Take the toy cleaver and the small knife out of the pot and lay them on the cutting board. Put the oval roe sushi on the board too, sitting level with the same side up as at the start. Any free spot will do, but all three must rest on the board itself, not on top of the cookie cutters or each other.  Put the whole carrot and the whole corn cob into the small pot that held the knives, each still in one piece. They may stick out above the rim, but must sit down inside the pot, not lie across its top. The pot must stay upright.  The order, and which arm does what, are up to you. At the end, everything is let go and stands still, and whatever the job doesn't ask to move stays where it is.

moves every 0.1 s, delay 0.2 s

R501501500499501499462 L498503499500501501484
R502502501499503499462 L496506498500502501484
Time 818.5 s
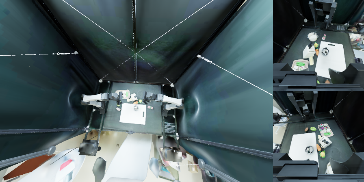C568 R517774330427566517522500598074 L455773327575565507510500400074

R506507502495510496477 L485520492501508505500
R511513504491516493500 L474535486502515509505
R517519506487526489506 L460558479503522515500
R520525508483532487500 L451573475504527519500
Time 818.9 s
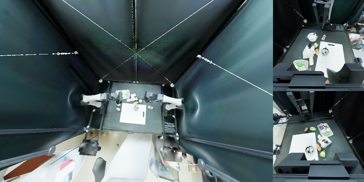C568 R517774330427566517524501597030 L455773327576564507509500400059

R520529511482538486500 L446579472504531521500
R521530512481540485500 L445578469504533520500
R521529512481541485500 L451569471504531518500
R520528511481542486500 L454561474503528516500
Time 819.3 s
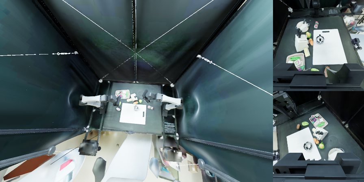C568 R525780331445580524553510584035 L439792321564576492484503401058

R520528510481542486500 L467544482502520512500
R520528509481542486500 L476531488501514509500
R520527508482541486500 L484519493501509506500
R519527506482540486500 L486516495500506505500
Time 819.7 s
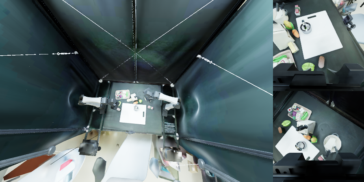C568 R534788334471592525584512554035 L428807314551584481460503408058

R516524504483535488500 L487515495500504505500
R513522502484531490500 L487515496500503506500
R509516499488522493500 L488515496500503506500
R506512497491515495500 L488515497500503506500
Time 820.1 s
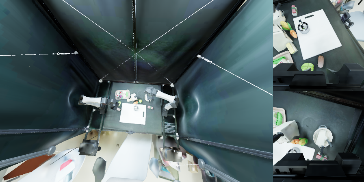C568 R540795337492598517599505516035 L428808313550584479457503410058

R505510495494508495500 L490513497500502505500
R505510495495505495500 L494508498500502503500
R505510495495503495500 L497504498
R505510496495502495500 L499502499
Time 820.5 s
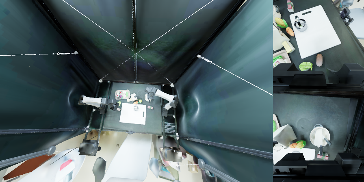C568 R541796338495599512600504502035 L425811313546586478455502411058

R505510496495502495500
R505508497497502496500
R504505497498501498500
R504504498
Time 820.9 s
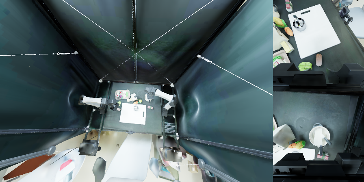C568 R541798337497599510600503500035 L425811313546586478454502411058

R504504498
R503503499
R502502499
hold
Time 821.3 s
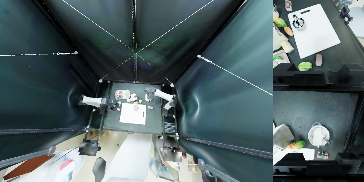C568 R542798337498600509600502499035 L425811312545586478454502411058

hold
hold
hold
R500501500 L500502500
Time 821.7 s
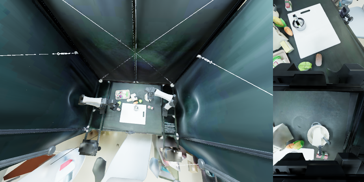C568 R542799337499600508600501499035 L425812312545586478454501411058

R500503500 L501504500
R501512499498499500500 L505514498
R501520500496499500500 L510523496
R500529500495499501500 L511533495500501500500
R500535500494497501500 L511537495
R500535498493496500500 L511536496
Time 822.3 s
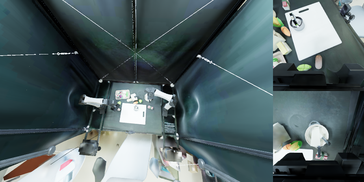C568 R543803336500600506600500498035 L427817311545586477452502412058

R500531498494496500500 L510532496500499502500
R499520498496497501500 L506521498
R499512499497497501500 L504512500
R497505500 L504503501
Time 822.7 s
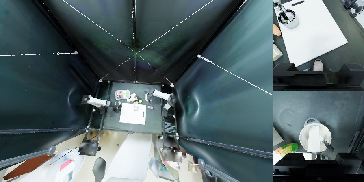C568 R544814336501600499600499499035 L430830309543587476450501414058

R496503501 L505500501500497498500
R496502502 L504499501500497498500
R497502502 L504499501
R497502502 L504499501
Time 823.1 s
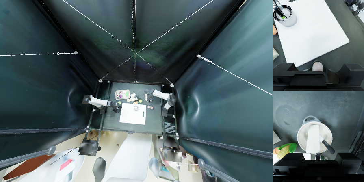C568 R544816335501600497600499500035 L430832309542587476450500414058

R498502502 L505498502
R498501501 L503499502
L502499502
L502499501
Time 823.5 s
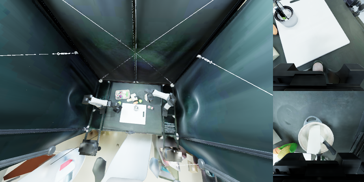C568 R544817336500600497600500502035 L430832309543587476451501413058

hold
hold
hold
hold
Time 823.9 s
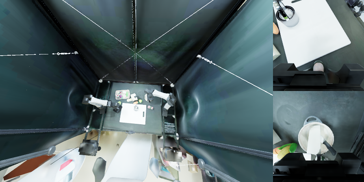C568 R544817336500600497600500502035 L431832309544587477452501412058

R499499500501500500493 L501499500500501500493
R500499500501500500493 L500499500500501500493
R500499500501500500485 L501499500500501500485
R500500501501500500485 L500499500500501500485
R500500501500500500488 L500499500500501500485
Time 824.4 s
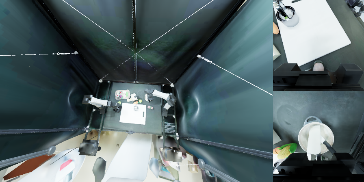C568 R544817336500600497600500502022 L431832309544587477452501412045

R500500501500501500491 L500499500500500500485
R500500500500500500495 L501499500500500500493
R500499500500500500495 L501499500500500500485
R500499500500500500495 L501499500500500500493
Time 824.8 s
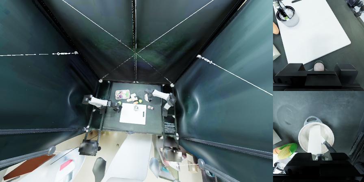C568 R544817336500600497600500502012 L431832309544587477452501412034

L501499500500500500493
R499493499505500501490 L505492500500500498493
R499487497509500502490 L509484499500500496490
R499472491521501503490 L509474499500501496490
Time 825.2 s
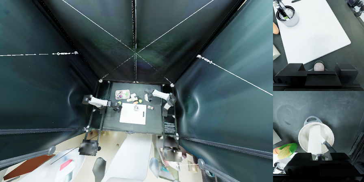C568 R544817336500600497600500502012 L431832309544587477452501412034

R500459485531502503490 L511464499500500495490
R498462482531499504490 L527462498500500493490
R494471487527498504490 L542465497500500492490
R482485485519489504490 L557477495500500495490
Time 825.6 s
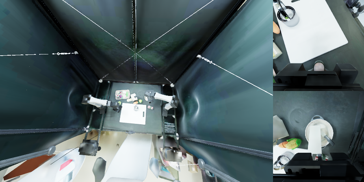C568 R543809330497599516600502508012 L430827309542588477452500412034

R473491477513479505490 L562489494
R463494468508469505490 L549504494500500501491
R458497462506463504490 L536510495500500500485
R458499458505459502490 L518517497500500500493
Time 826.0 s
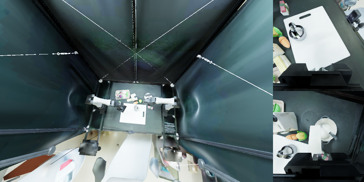C568 R537806321489594532597502525012 L448821308544587477452501412018

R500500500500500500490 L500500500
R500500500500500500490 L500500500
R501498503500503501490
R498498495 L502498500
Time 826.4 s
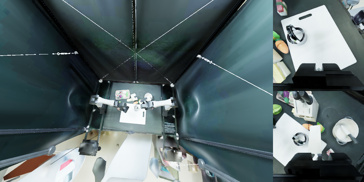C568 R528808312480593531587503550012 L453825308543587477452500412000

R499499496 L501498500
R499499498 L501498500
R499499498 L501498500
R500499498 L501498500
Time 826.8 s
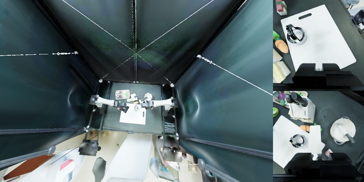C568 R529807313480593531588503548012 L453825308543587477452500412000

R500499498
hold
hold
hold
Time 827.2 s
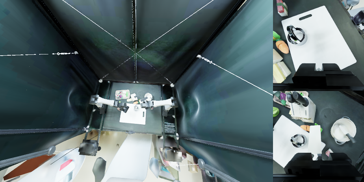C568 R528807313479593531587503549012 L453825308544587477452501412000

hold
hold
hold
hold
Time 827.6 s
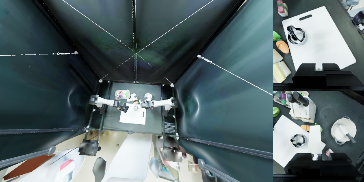C568 R528807313479593531587503549012 L453824308544587477452501412000

hold
R499499498500498500490 L496498501500501501540
R497499496500496501490 L491496502500503501540
R488499486501487501490 L470486506500509501540
R480500477502478501490 L450478510500515501524
R471501466503467500490 L441472513500520499509
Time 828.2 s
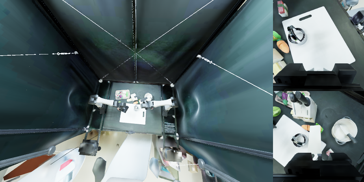C568 R527807311477593530586504551012 L451823308543587476450501413042

R462501460504460500490 L445470514500522497500
R460501458504458500490 L462479509500519497500
R462501459504458500490 L479488504500515497500
R471511470504467499490 L492497501500510499500
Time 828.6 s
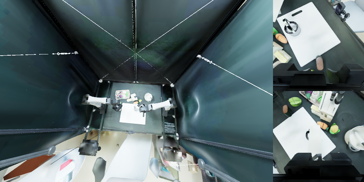C568 R518808301466591524565504576012 L431814312538588470438500422058

R479521479503475498490 L495502500499506501500
R489535490502485497490 L497503501499503501500
R495546495501491497490 L497503501
R505555499501495494490 L497503500
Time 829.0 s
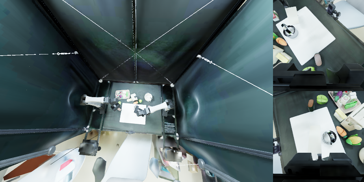C568 R508811291456589515537503593012 L428811313538586466431502428058

R510559501502497492490 L497502500
R509545500501498492490 L497502500
R507532500501498494490 L498502501
R504518499500498496490
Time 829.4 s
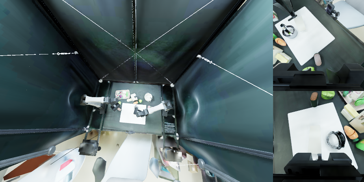C568 R507823291454588513533503594012 L428811313537586466430502429058

R504514499500498496490
R505513500500499495490
R505513500500499495490
R505513499500499495490
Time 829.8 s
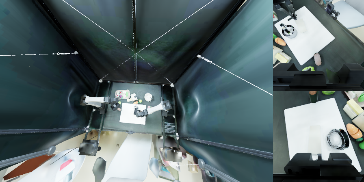C568 R507828291456589513532502595012 L427811313537586465430501429058

R505513499500499495490
R504510500500499496490
R502505500
hold
hold
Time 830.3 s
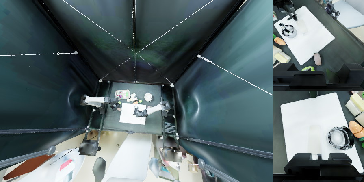C568 R508830291459590513532501595012 L427812313536587465430501429058

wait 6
L501502499500498500500
L502504499500495500500
L506512497500487500500
L510517496501479500500
L506517495501478502500
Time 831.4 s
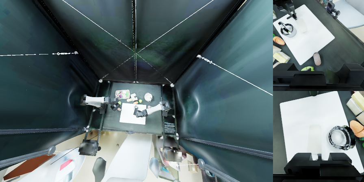C568 R508831290459591513531501595012 L427813313537586466432501427058

L503515495500479503500
L504514497500485502500
L506515497501490501500
L507520496501494501500
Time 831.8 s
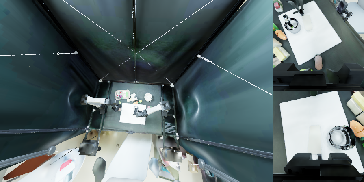C568 R508831290459591513531501595012 L430819312542587473445501416058

L509524495501497500500
L508525494
L507524494
L505516495
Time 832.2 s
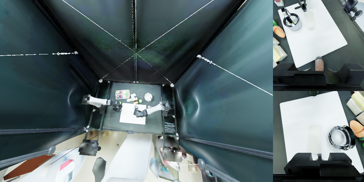C568 R508831290459591513531501595012 L432826311543587476450501413058

L504509496
L504503496
L504500496
L503499497
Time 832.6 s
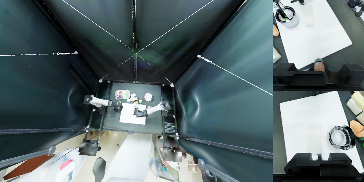C568 R508831290460591513531501595012 L433832310542588476450500413058

L503499497
L503499497
L503499497
L503499498
hold
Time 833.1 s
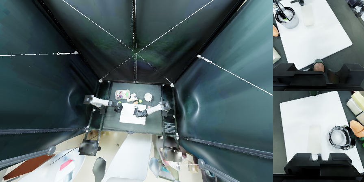C568 R508831290460591513531501595012 L433832310543587476450501413058

hold
hold
hold
L501500500500500500493
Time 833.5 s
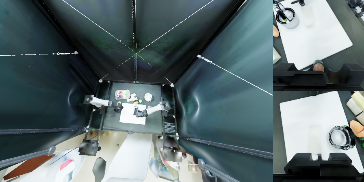C568 R508831290460591513531501595012 L434832309543587477451501413058

L501499500500500500493
L501499500500500500485
L501499500500500500485
L501499500500500500485
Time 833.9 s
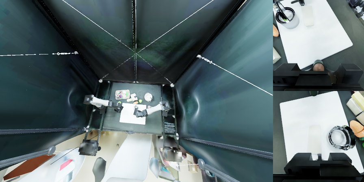C568 R508831290460591513531501595012 L434832309543587477451501413045

L501499500500500500485
L501499500499500500493
L501499499499500500485
L501499499499500500493
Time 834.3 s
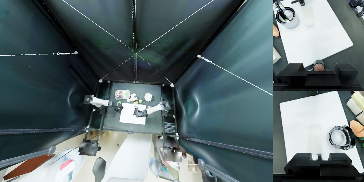C568 R508831290460591513531501595012 L434832310543587477451501413034

L501499499499500500493
L505491499499500498493
L509484499499500496490
L509474499499500496490
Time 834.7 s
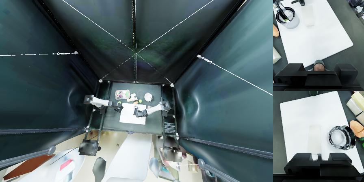C568 R508831290459591513531501595012 L434832310543587477451501413034

L511465499499500495490
L525462497499500493490
L540463496499500492490
L553473494499500495490
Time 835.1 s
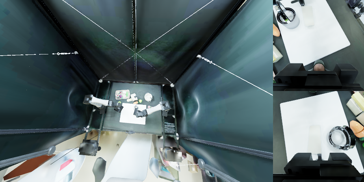C568 R508831290459590513531501595012 L433829310540589477451500413034

L557486492
L541503493500501501490
L525511495
L511517497
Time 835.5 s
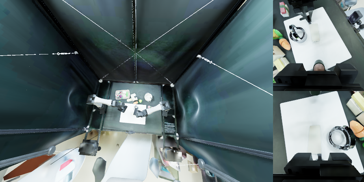C568 R508831290459590513531501595012 L450821308544587477451501413034

L506520498500500500490
L500516499
L493516499
L492511499
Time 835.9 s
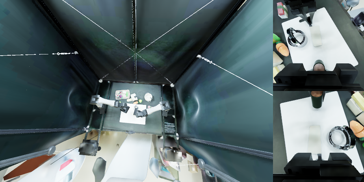C568 R508831290459590513531501595012 L456826307545586477451502413034

L494507499
L495506499
L495506499
L495506499
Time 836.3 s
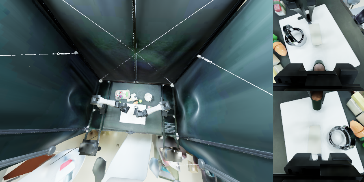C568 R508831290459590513531501595012 L455828307544587477451501413034

L495505500
L497503500
hold
hold
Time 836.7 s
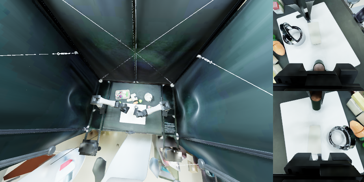C568 R508831290459590513531501595012 L454829307543587477451501413034

hold
R500499500500500500524 L500500501500500499525
R500499500500500500524 L500500501500500500525
R497489499499500502521 L502489501500500498518
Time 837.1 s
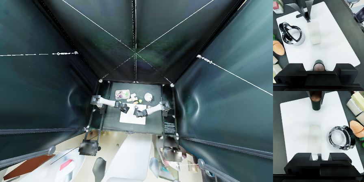C568 R508831290459590513531501595014 L454829307543587476451501413037

R495479498499500504500 L506478501500500496500
R497465497499500504500 L504461503500500496500
R500452498499500504500 L505444504500499494500
R506450507497502505500 L514431509499495487500
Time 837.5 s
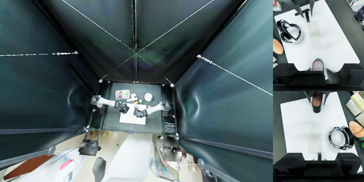C568 R508830290460591513531500595036 L453830307541588477451500413058

R509455514496504505500 L518428514498490483500
R526466532495507500500 L513424524497481482500
R537474549494511495500 L510420534496473481500
R548478560493513492500 L510411540496467479500
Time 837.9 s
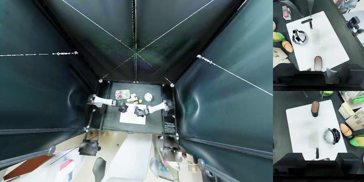C568 R512817293462591514533500594036 L452814308546586477454500411058

R557484562492512489500 L510406541495464478500
R560488559491510489500 L508414538495466480500
R559488556491509489500 L506424535495469482500
R558486555491508490500 L503446526497477487500
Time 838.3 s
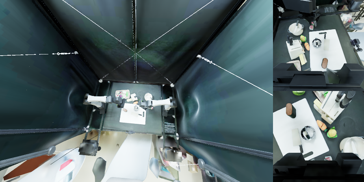C568 R527808316474595516551500586036 L454791318565575491483502401058

R555483555491508491500 L501461519498484491500
R544481549493506495500 L499474513499490494500
R532478544495503499500 L499478510500494495500
R518485528496499500500 L499480508500496495500
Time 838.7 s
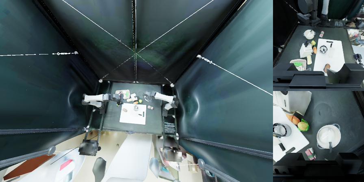C568 R548804336493599510566498575036 L455779324572569503504499400058

R510492516497498500500 L500480508500497495500
R504499504497497501500 L500480508501497494500
R501500499497497501500 L500480507501497494500
R500499498498498502500 L500482505501498495500
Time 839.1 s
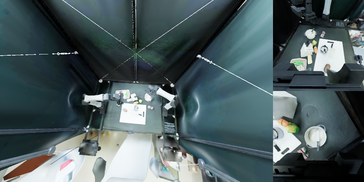C568 R555799347495600508569498572036 L455778325572569504507499400058

R499499498 L500487503500499496500
R500499498 L499494502
R500499498
R500499498 L500502499
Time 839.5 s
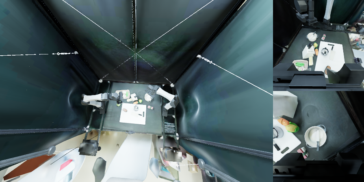C568 R555799347495600507568499573036 L456773327576565506509499400058

L500502499
L500502499
L500502499
hold
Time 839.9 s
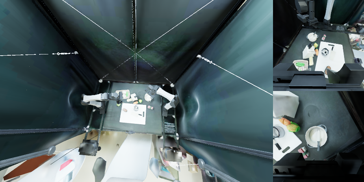C568 R555799346493600506568500574036 L455773327576565506509499400058

hold
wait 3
R501502500
R501504500
R501514499499500498500
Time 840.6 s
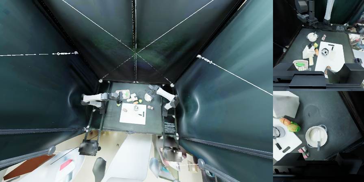C568 R555799346493600506568501574036 L455773327576565506509499400058

R501524499498500497500
R501537499497500496500
R501545498495499494500
R502546497494499493500
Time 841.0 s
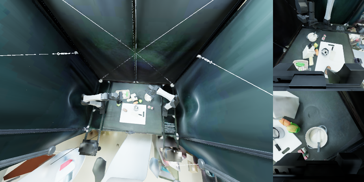C568 R554802347492599507568501574036 L455773327576565506509499400058

R503544496494499493500
R504532495496499494500
R504523495496499495500
R504516496497499496500
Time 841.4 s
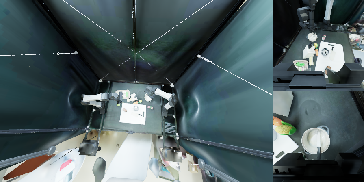C568 R553813347495600504567501574036 L455773327576565506509499400058

R503514497498499497500
R503514496497499497500
R504513496497499497500
R504513496497500497500
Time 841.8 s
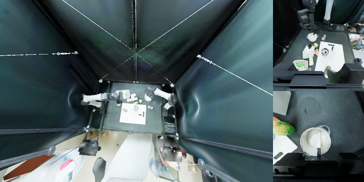C568 R553814347495600503567501574036 L455773327576565506509499400058

R504513496497500496500
R503510496498500497500
R501506498
R500502499
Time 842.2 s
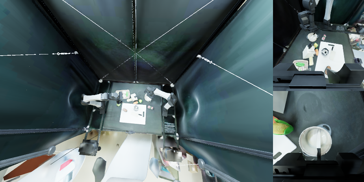C568 R554817347497600501567501574036 L455773327576565506509499400058

hold
hold
R500500499500500500493
R500500500500500500493
R500500500500500500485
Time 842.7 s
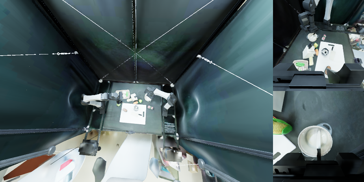C568 R554818347498600501567501574033 L455773327576565506509499400058

R500500500500500500485
R500500500500500500488
R500500500500500500491
R500500500500500500491
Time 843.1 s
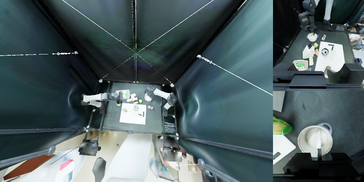C568 R554818346498600501567501574014 L455773327576565506509499400058

R500500500500500500495
R500500500500500500495
R501494499503500503495
R503487498507500507490
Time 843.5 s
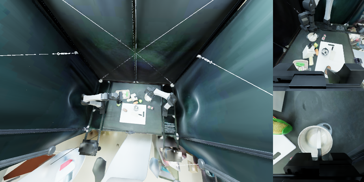C568 R554818346498600501567501574013 L455773327576565506509499400058

R508472494515500517490
R511457490522500525490
R504458482520498525490
R495469476515495519490
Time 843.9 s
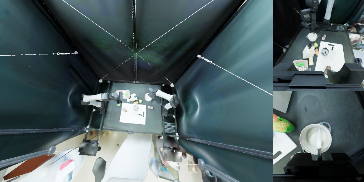C568 R556814345488599509567501574013 L455773327576565506509499400058

R482489458507490510490
R473500445503487505490
R465502435502485504490
R463501433502486505490
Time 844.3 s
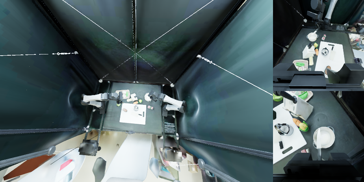C568 R553805334466591521556502583013 L455773327576565506509499400058

R462502431502487504490
R460500432502487505490
R455495432502486507490
R450488431501485510490
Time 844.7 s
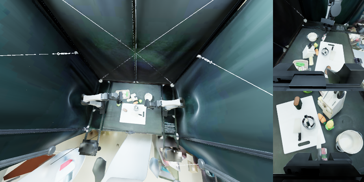C568 R542808312460591513535502594013 L455773327576565506509499400058

R453487434501486510490
R457489438501486509490
R466500455500490507490
R474510470500493506490
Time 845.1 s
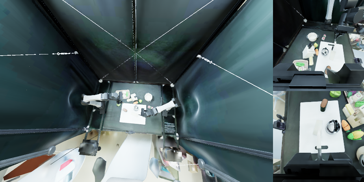C568 R527811286454589504511501599013 L455773327576565506509499400058

R485523486501497504490
R492533493501498502490
R502542500
R506546503503499497490
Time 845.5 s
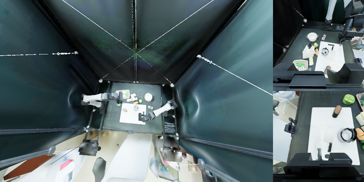C568 R518816275447585499504504600013 L455773327576565506509499400058

R505532503503499498490
R504519502
R501507500
hold
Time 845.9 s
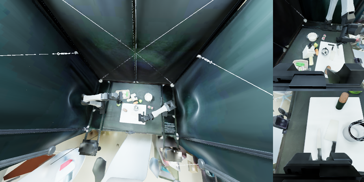C568 R519829276449586500504502600013 L455773327576565506509499400058

hold
hold
R500501500502499501540
R500500500501499501540
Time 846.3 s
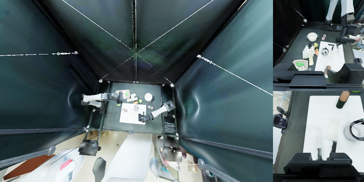C568 R519830276449586500504502600013 L455773327576565506509499400058

R498491499500500502540
R495482497499500503533
R497467497499500503514
R498452496498500504506
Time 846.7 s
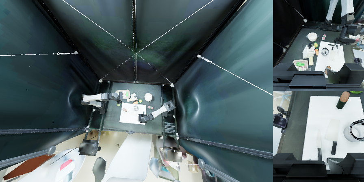C568 R519830276449586501503501600064 L455773327576565506509499400058

R490444500496503508500
R484443504495505510500
R484455526496511508500
R485465546498517507500
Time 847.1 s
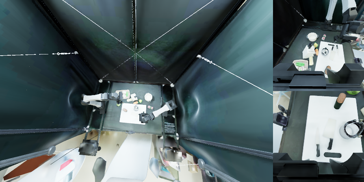C568 R522823277451587502503499600074 L455773327576565506509499400058

R483468565498523506500
R485469572499525506500
R487470575500525506500
R487469575500525506500
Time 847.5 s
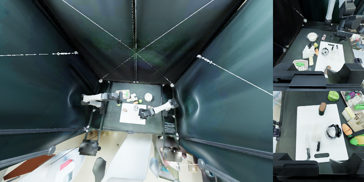C568 R520817293451586511521499598074 L455773327576565506509499400058

R485465574500524507500
R482460573501524509500
R482463563501520508500
R485469554501517507500
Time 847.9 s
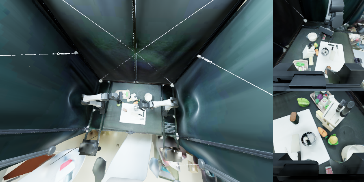C568 R519814315456586525546498589074 L455773327576565506509499400058

R489479535501511504500
R493485522500507503500
R494486511500503503500
R494486508500502503500
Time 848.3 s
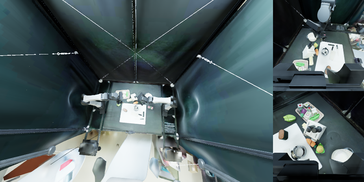C568 R516806334458584535563500577074 L455773327576565506509499400058

R494486506500502503500
R494486505500501503500
R494487505500501503500
R494487505500501503500
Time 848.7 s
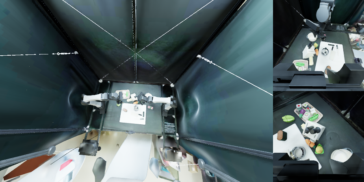C568 R516806335458584536564499577074 L455773327576565506509499400058

R495489505500501503500
R497494503
R499498500
hold
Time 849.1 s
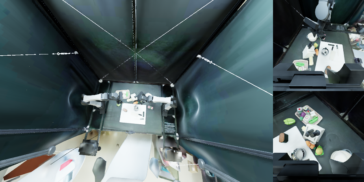C568 R514803336457582536565500576074 L455773327576565506509499400058

hold
R499501499
R499503500
R496512502499501500500
R494521504
R492534506
R496544505498502497500
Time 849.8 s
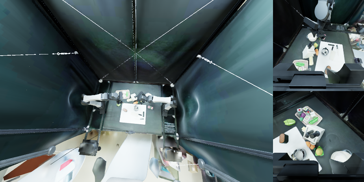C568 R513804337456582537565501576074 L455773327576565506509499400058

R502550503497501494500
R505548502497501493500
R506535501498501495500
R507525499499501496500
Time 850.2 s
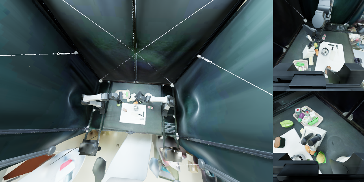C568 R508813339455581537566502575074 L455773327576565506509499400058

R509518498499500497500
R509516498499500497500
R510516498499500497500
R510515498499500497500
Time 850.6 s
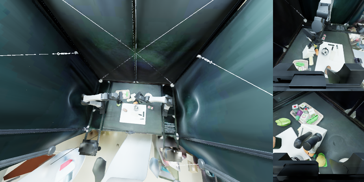C568 R507817340456582537567502575074 L455773327576565506509499400058

R510515498499500496500
R510515498499500496500
R508512498499500497500
R505508499
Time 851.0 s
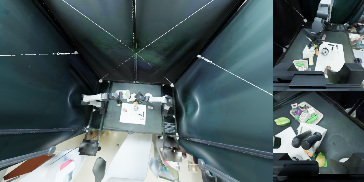C568 R508818340457582537567502575074 L455773327576565506509499400058

R502503500
hold
hold
hold
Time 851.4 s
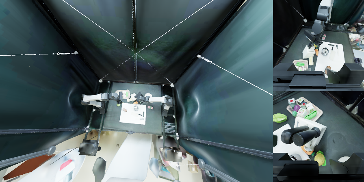C568 R510821340459584536567501574074 L455773327576565506509499400058

hold
R500500500500500500495
R500500500500500500495
R500500500500500500490
R500500500500500500490
R500500500500500500490
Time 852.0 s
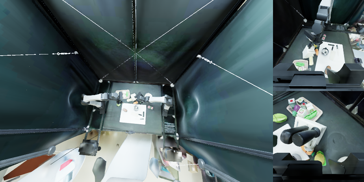C568 R510821340459584536567501574065 L455773327576565506509499400058

R500500500500500500490
R500500500500500500490
R500499500500500500490
R500500500500500500495
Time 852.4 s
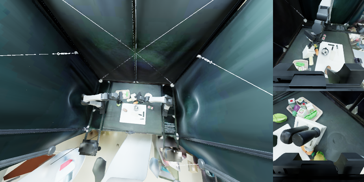C568 R510821340459584536567501575044 L455773327576565506509499400058

R500500500500500500490
R500500500500500500490
R500499500500500500490
R500499500500500500495
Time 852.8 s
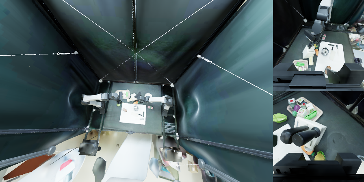C568 R510821340459584536567501575033 L455773327576565506509499400058

R500500500500500500495
R496489500500500502495
R494479501501500504505
R494460501501500504500
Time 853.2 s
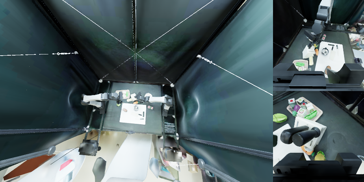C568 R510821340459584536567501575032 L455773327576565506509499400058

R494441501501500504500
R492428506502501508500
R492422510503501512500
R511441520503501510500
R529461528502501507500
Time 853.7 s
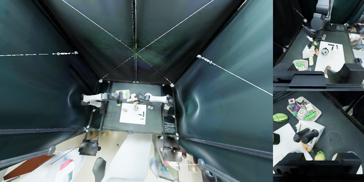C568 R512811340463586535567499574032 L455773327576565506509499400058

R548477536502501503500
R563490538
R561496532500498498500
R552497526500496498500
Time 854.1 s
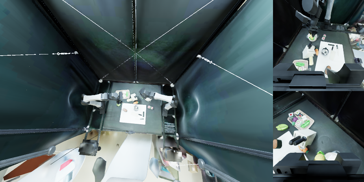C568 R523800351459583539571502570032 L455773327576565506509499400058

R531495513500494500500
R518495504500494501500
R507494497500494501500
R503493496500496501500
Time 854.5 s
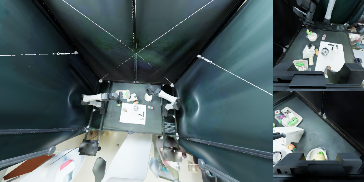C568 R539800361463584539573500569032 L455773327576565506509499400058

R502493496
R502493497
R502493498
R502492498
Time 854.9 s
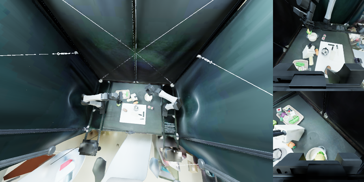C568 R540801360461584537570501572032 L455773327576565506509499400058

R501493499
R500495500
R500497500
R500498500
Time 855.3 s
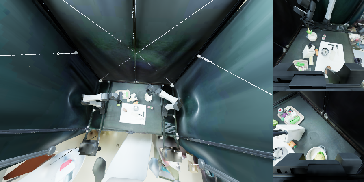C568 R540800360461584537569501572032 L455773327576565506509499400058

R500498501
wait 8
R499501500
R499503500
R499513500
R498523501
R500538499500499499500
R503549496498499497500
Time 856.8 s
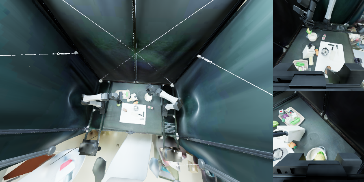C568 R540800361459583538569501572032 L455773327576565506509499400058

R505549495497498496500
R505547495497498496500
R505536496497499496500
R506528496497499496500
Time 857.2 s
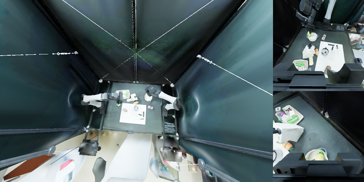C568 R539810361457581539569501573032 L455773327576565506509499400058

R504519497498500497500
R504516497498500497500
R504516497498500497500
R504516497498500497500
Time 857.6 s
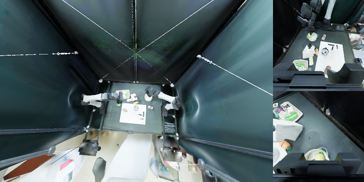C568 R539814361457582539568501573032 L455773327576565506509499400058

R505516496498500497500
R505515496498500497500
R505513497498500497500
R502506499
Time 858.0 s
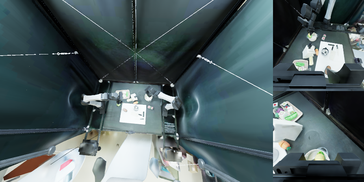C568 R539816361458582538568501573032 L455773327576565506509499400058

hold
hold
hold
R500500500500500500523
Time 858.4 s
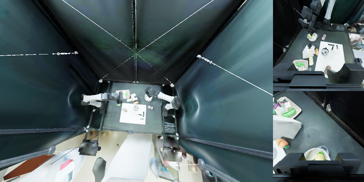C568 R540818360459583537568501573032 L455773327576565506509499400058

R500500500500500500523
R498490501501500501514
R496480503502500503500
R498465500502500503500
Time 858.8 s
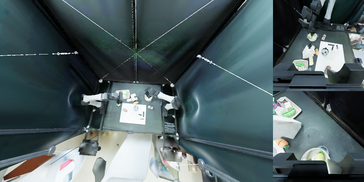C568 R540818360459583537568501573056 L455773327576565506509499400058

R498449499503500504500
R483444495506494512500
R470449488508487517500
R459468471507477520500
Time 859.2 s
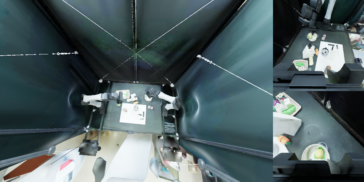C568 R543813358461585535568501573054 L455773327576565506509499400058

R449480457506469523500
R450504446505465522500
R456524440503463519500
R461538440502464517500
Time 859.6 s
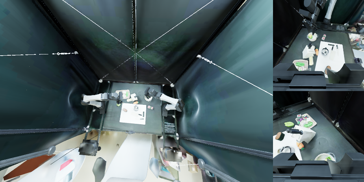C568 R528803352435568533550506587054 L455773327576565506509499400058

R464544442502465515500
R477539454501473508500
R489529465499480502500
R495511480499488501500
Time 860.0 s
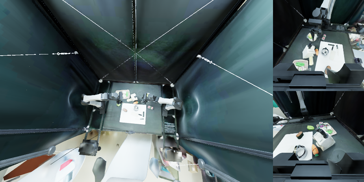C568 R512813338412547510515506599054 L455773327576565506509499400058

R496501487500493501500
R498499490500495501500
R498500492500497501500
R498500493
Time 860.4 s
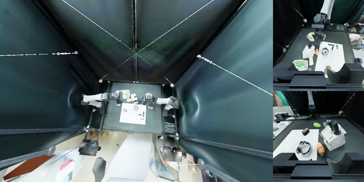C568 R510818333411546501504506600054 L455773327576565506509499400058

R499501493
R500501495
R500501497
R500501498
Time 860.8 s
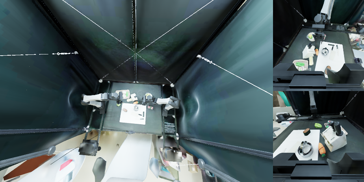C568 R510818332411545499502506600054 L455773327576565506509499400058

hold
hold
hold
hold
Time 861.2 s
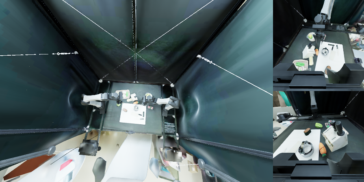C568 R510818331411546498501506600054 L455773327576565506509499400058

R498501501
R497502501
R491507504498500499500
R484511506498500499500
R475515510497501498500
R465511515497502501500
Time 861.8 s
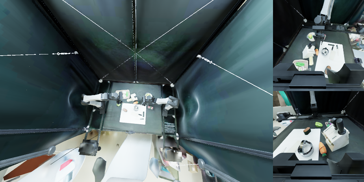C568 R509820331411546498501507600054 L455773327575565506509499400058

R461504516497502503500
R465503515497503503500
R474498512498502503500
R480493510499502503500
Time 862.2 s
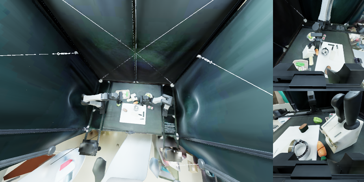C568 R503830333414551496501511599054 L455773327575565506509499400058

R486492508499502502500
R488492508499502502500
R490492508499502502500
R490492508499502502500
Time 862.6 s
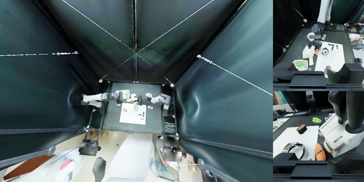C568 R499832334414550495502512599054 L455773327575565506509499400058

R490492507499502502500
R490492507
R493493505
R496495504
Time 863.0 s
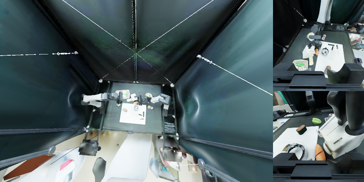C568 R498831334413550495502512599054 L455773327575565506509499400058

R499498503
R499499502
R500499502
hold
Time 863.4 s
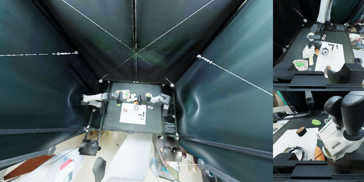C568 R496830335413549496502513599054 L455773327575565506509499400058

hold
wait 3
R500500500501500500493
R500500500501500500493
R500500500501500500485
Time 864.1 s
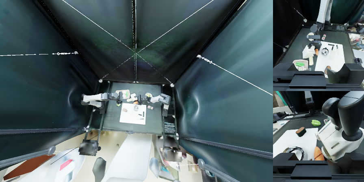C568 R496830335413549496503513599052 L455773327575565506509499400058

R500499501501500500485
R500500500501500500485
R500500501501500500485
R500500500500500500493
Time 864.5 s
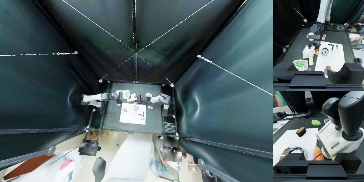C568 R496830335413549496503513599032 L455773327575565506509499400058

R500500501500500500485
R500500501500500500493
R500500501500500500493
R501493499501500501493
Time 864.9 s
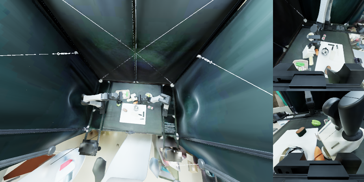C568 R496830335413549496502513599031 L455773327575565506509499400058

R503486498
R510475494
R515464490
R522460490499503500490
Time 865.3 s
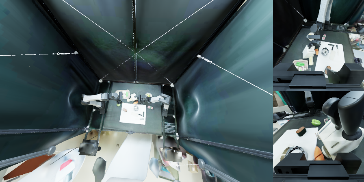C568 R498830335414551496503514599031 L455773327575565506509499400058

R530467490496506495490
R544473488490512485490
R552471489486517478490
R550459494485522477490
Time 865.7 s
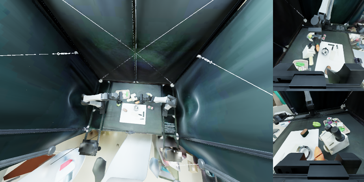C568 R506819333418557498508516598031 L455773327575565506509499400058

R542447501486524480490
R540455514486526479490
R541467525486527477490
R539480537486526476490
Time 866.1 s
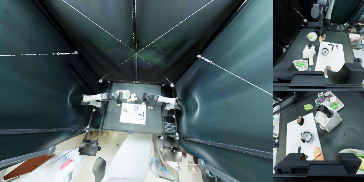C568 R529809328444583497535527590031 L455773327575565506509499400058

R538490542485524474490
R533495541487521476490
R529497537489516479490
R517497526494509487490
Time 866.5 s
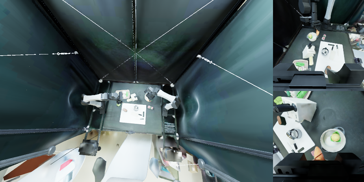C568 R545802338473596492568525569031 L455773327575565506509499400058

R509499517498505493490
R503499508
R501500504
R500500503
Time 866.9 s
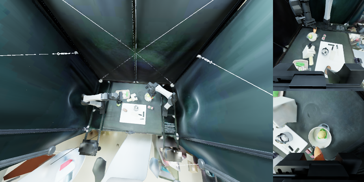C568 R551801346487598486579519558031 L455773327575565506509499400058

R500501502
R500501502
hold
hold
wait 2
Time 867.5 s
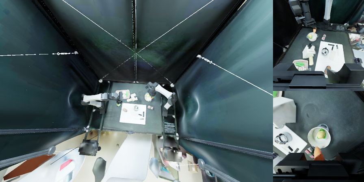C568 R552801347488598487580518558031 L455773327575565506509499400058

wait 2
R499502500498500501490
R498504501497501502490
R494509501492502504490
R490514500488502506490
R488516498488502506490
R487516497491501506490
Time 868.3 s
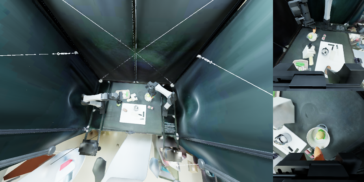C568 R552803348488598483581520555031 L455773327575565506509499400058

R487521495494500505490
R488530494496500504490
R491538490495500501490
R494541486494500499490
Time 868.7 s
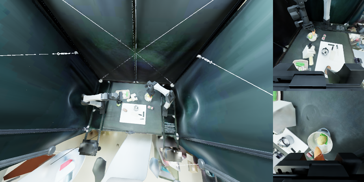C568 R548808351481596478580528553031 L455773327575565506509499400058

R497532487495500498490
R498521485495500498490
R499511486496501499490
R500508487496501499490
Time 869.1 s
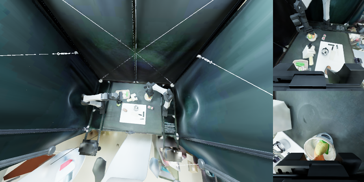C568 R545819351481595477580529553030 L455773327575565506509499400058

R501507487496501499490
R501507487496501499490
R501507487496500499490
R501507487496500499490
R500505489497500499490
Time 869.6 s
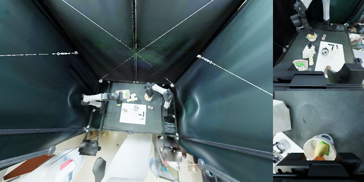C568 R545820351481595477580529553030 L455773327575565506509499400058

R499503493
R499501497
hold
hold
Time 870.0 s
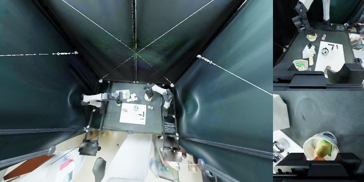C568 R545821348481595475580530552030 L455773327575565506509499400058

hold
R501500499500500500515
R501500499500500500515
R499491503501500501512
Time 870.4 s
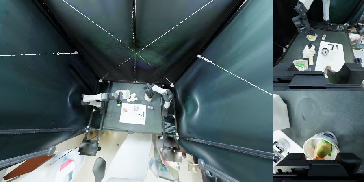C568 R545821348481595474580530551032 L455773327575565506509499400058

R497481508503500503500
R498461512504500503500
R500442517505500504500
R501436519512500506500
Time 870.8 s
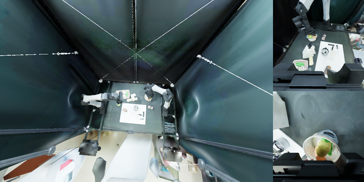C568 R546820347483595472581530551044 L455773327575565506509499400058

R504437518518500508500
R513443508528501506500
R520448502537502504500
R524454496539504501500
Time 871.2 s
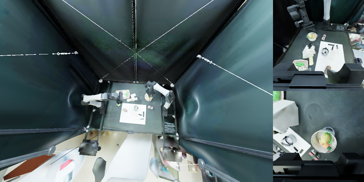C568 R547804348480596478580528553044 L455773327575565506509499400058

R526463493537505499500
R521477501528507497500
R516486507520507497500
R511493510512507497500
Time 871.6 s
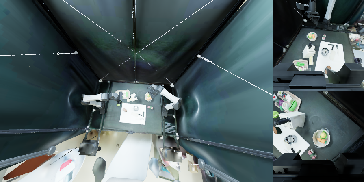C568 R552789343475596513578512561044 L455773327575565506509499400058

R508496508508505498500
R506496506506503499500
R505496504504502500500
R504495504504502500500
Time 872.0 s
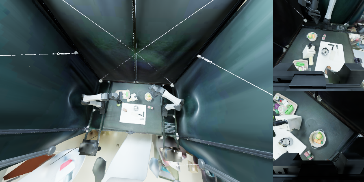C568 R554787344479595524581503558044 L455773327575565506509499400058

R504495503504501501500
R504496503503501501500
R502497502
R501499501
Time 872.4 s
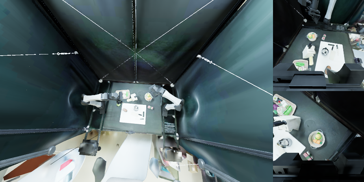C568 R555786345480594526582502557044 L455773327575565506509499400058

hold
hold
hold
hold
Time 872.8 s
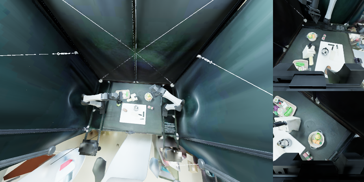C568 R555786345480594527582501557044 L455773327575565506509499400058

hold
hold
hold
hold
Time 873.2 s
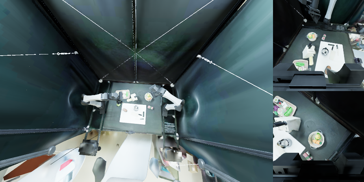C568 R555786345480594527582501557044 L455773327575565506509499400058

hold
hold
hold
hold
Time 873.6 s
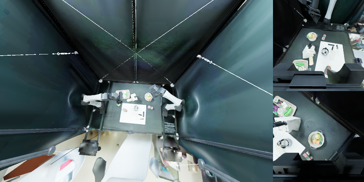C568 R555786345480594527582501557044 L455773327575565506509499400058

done
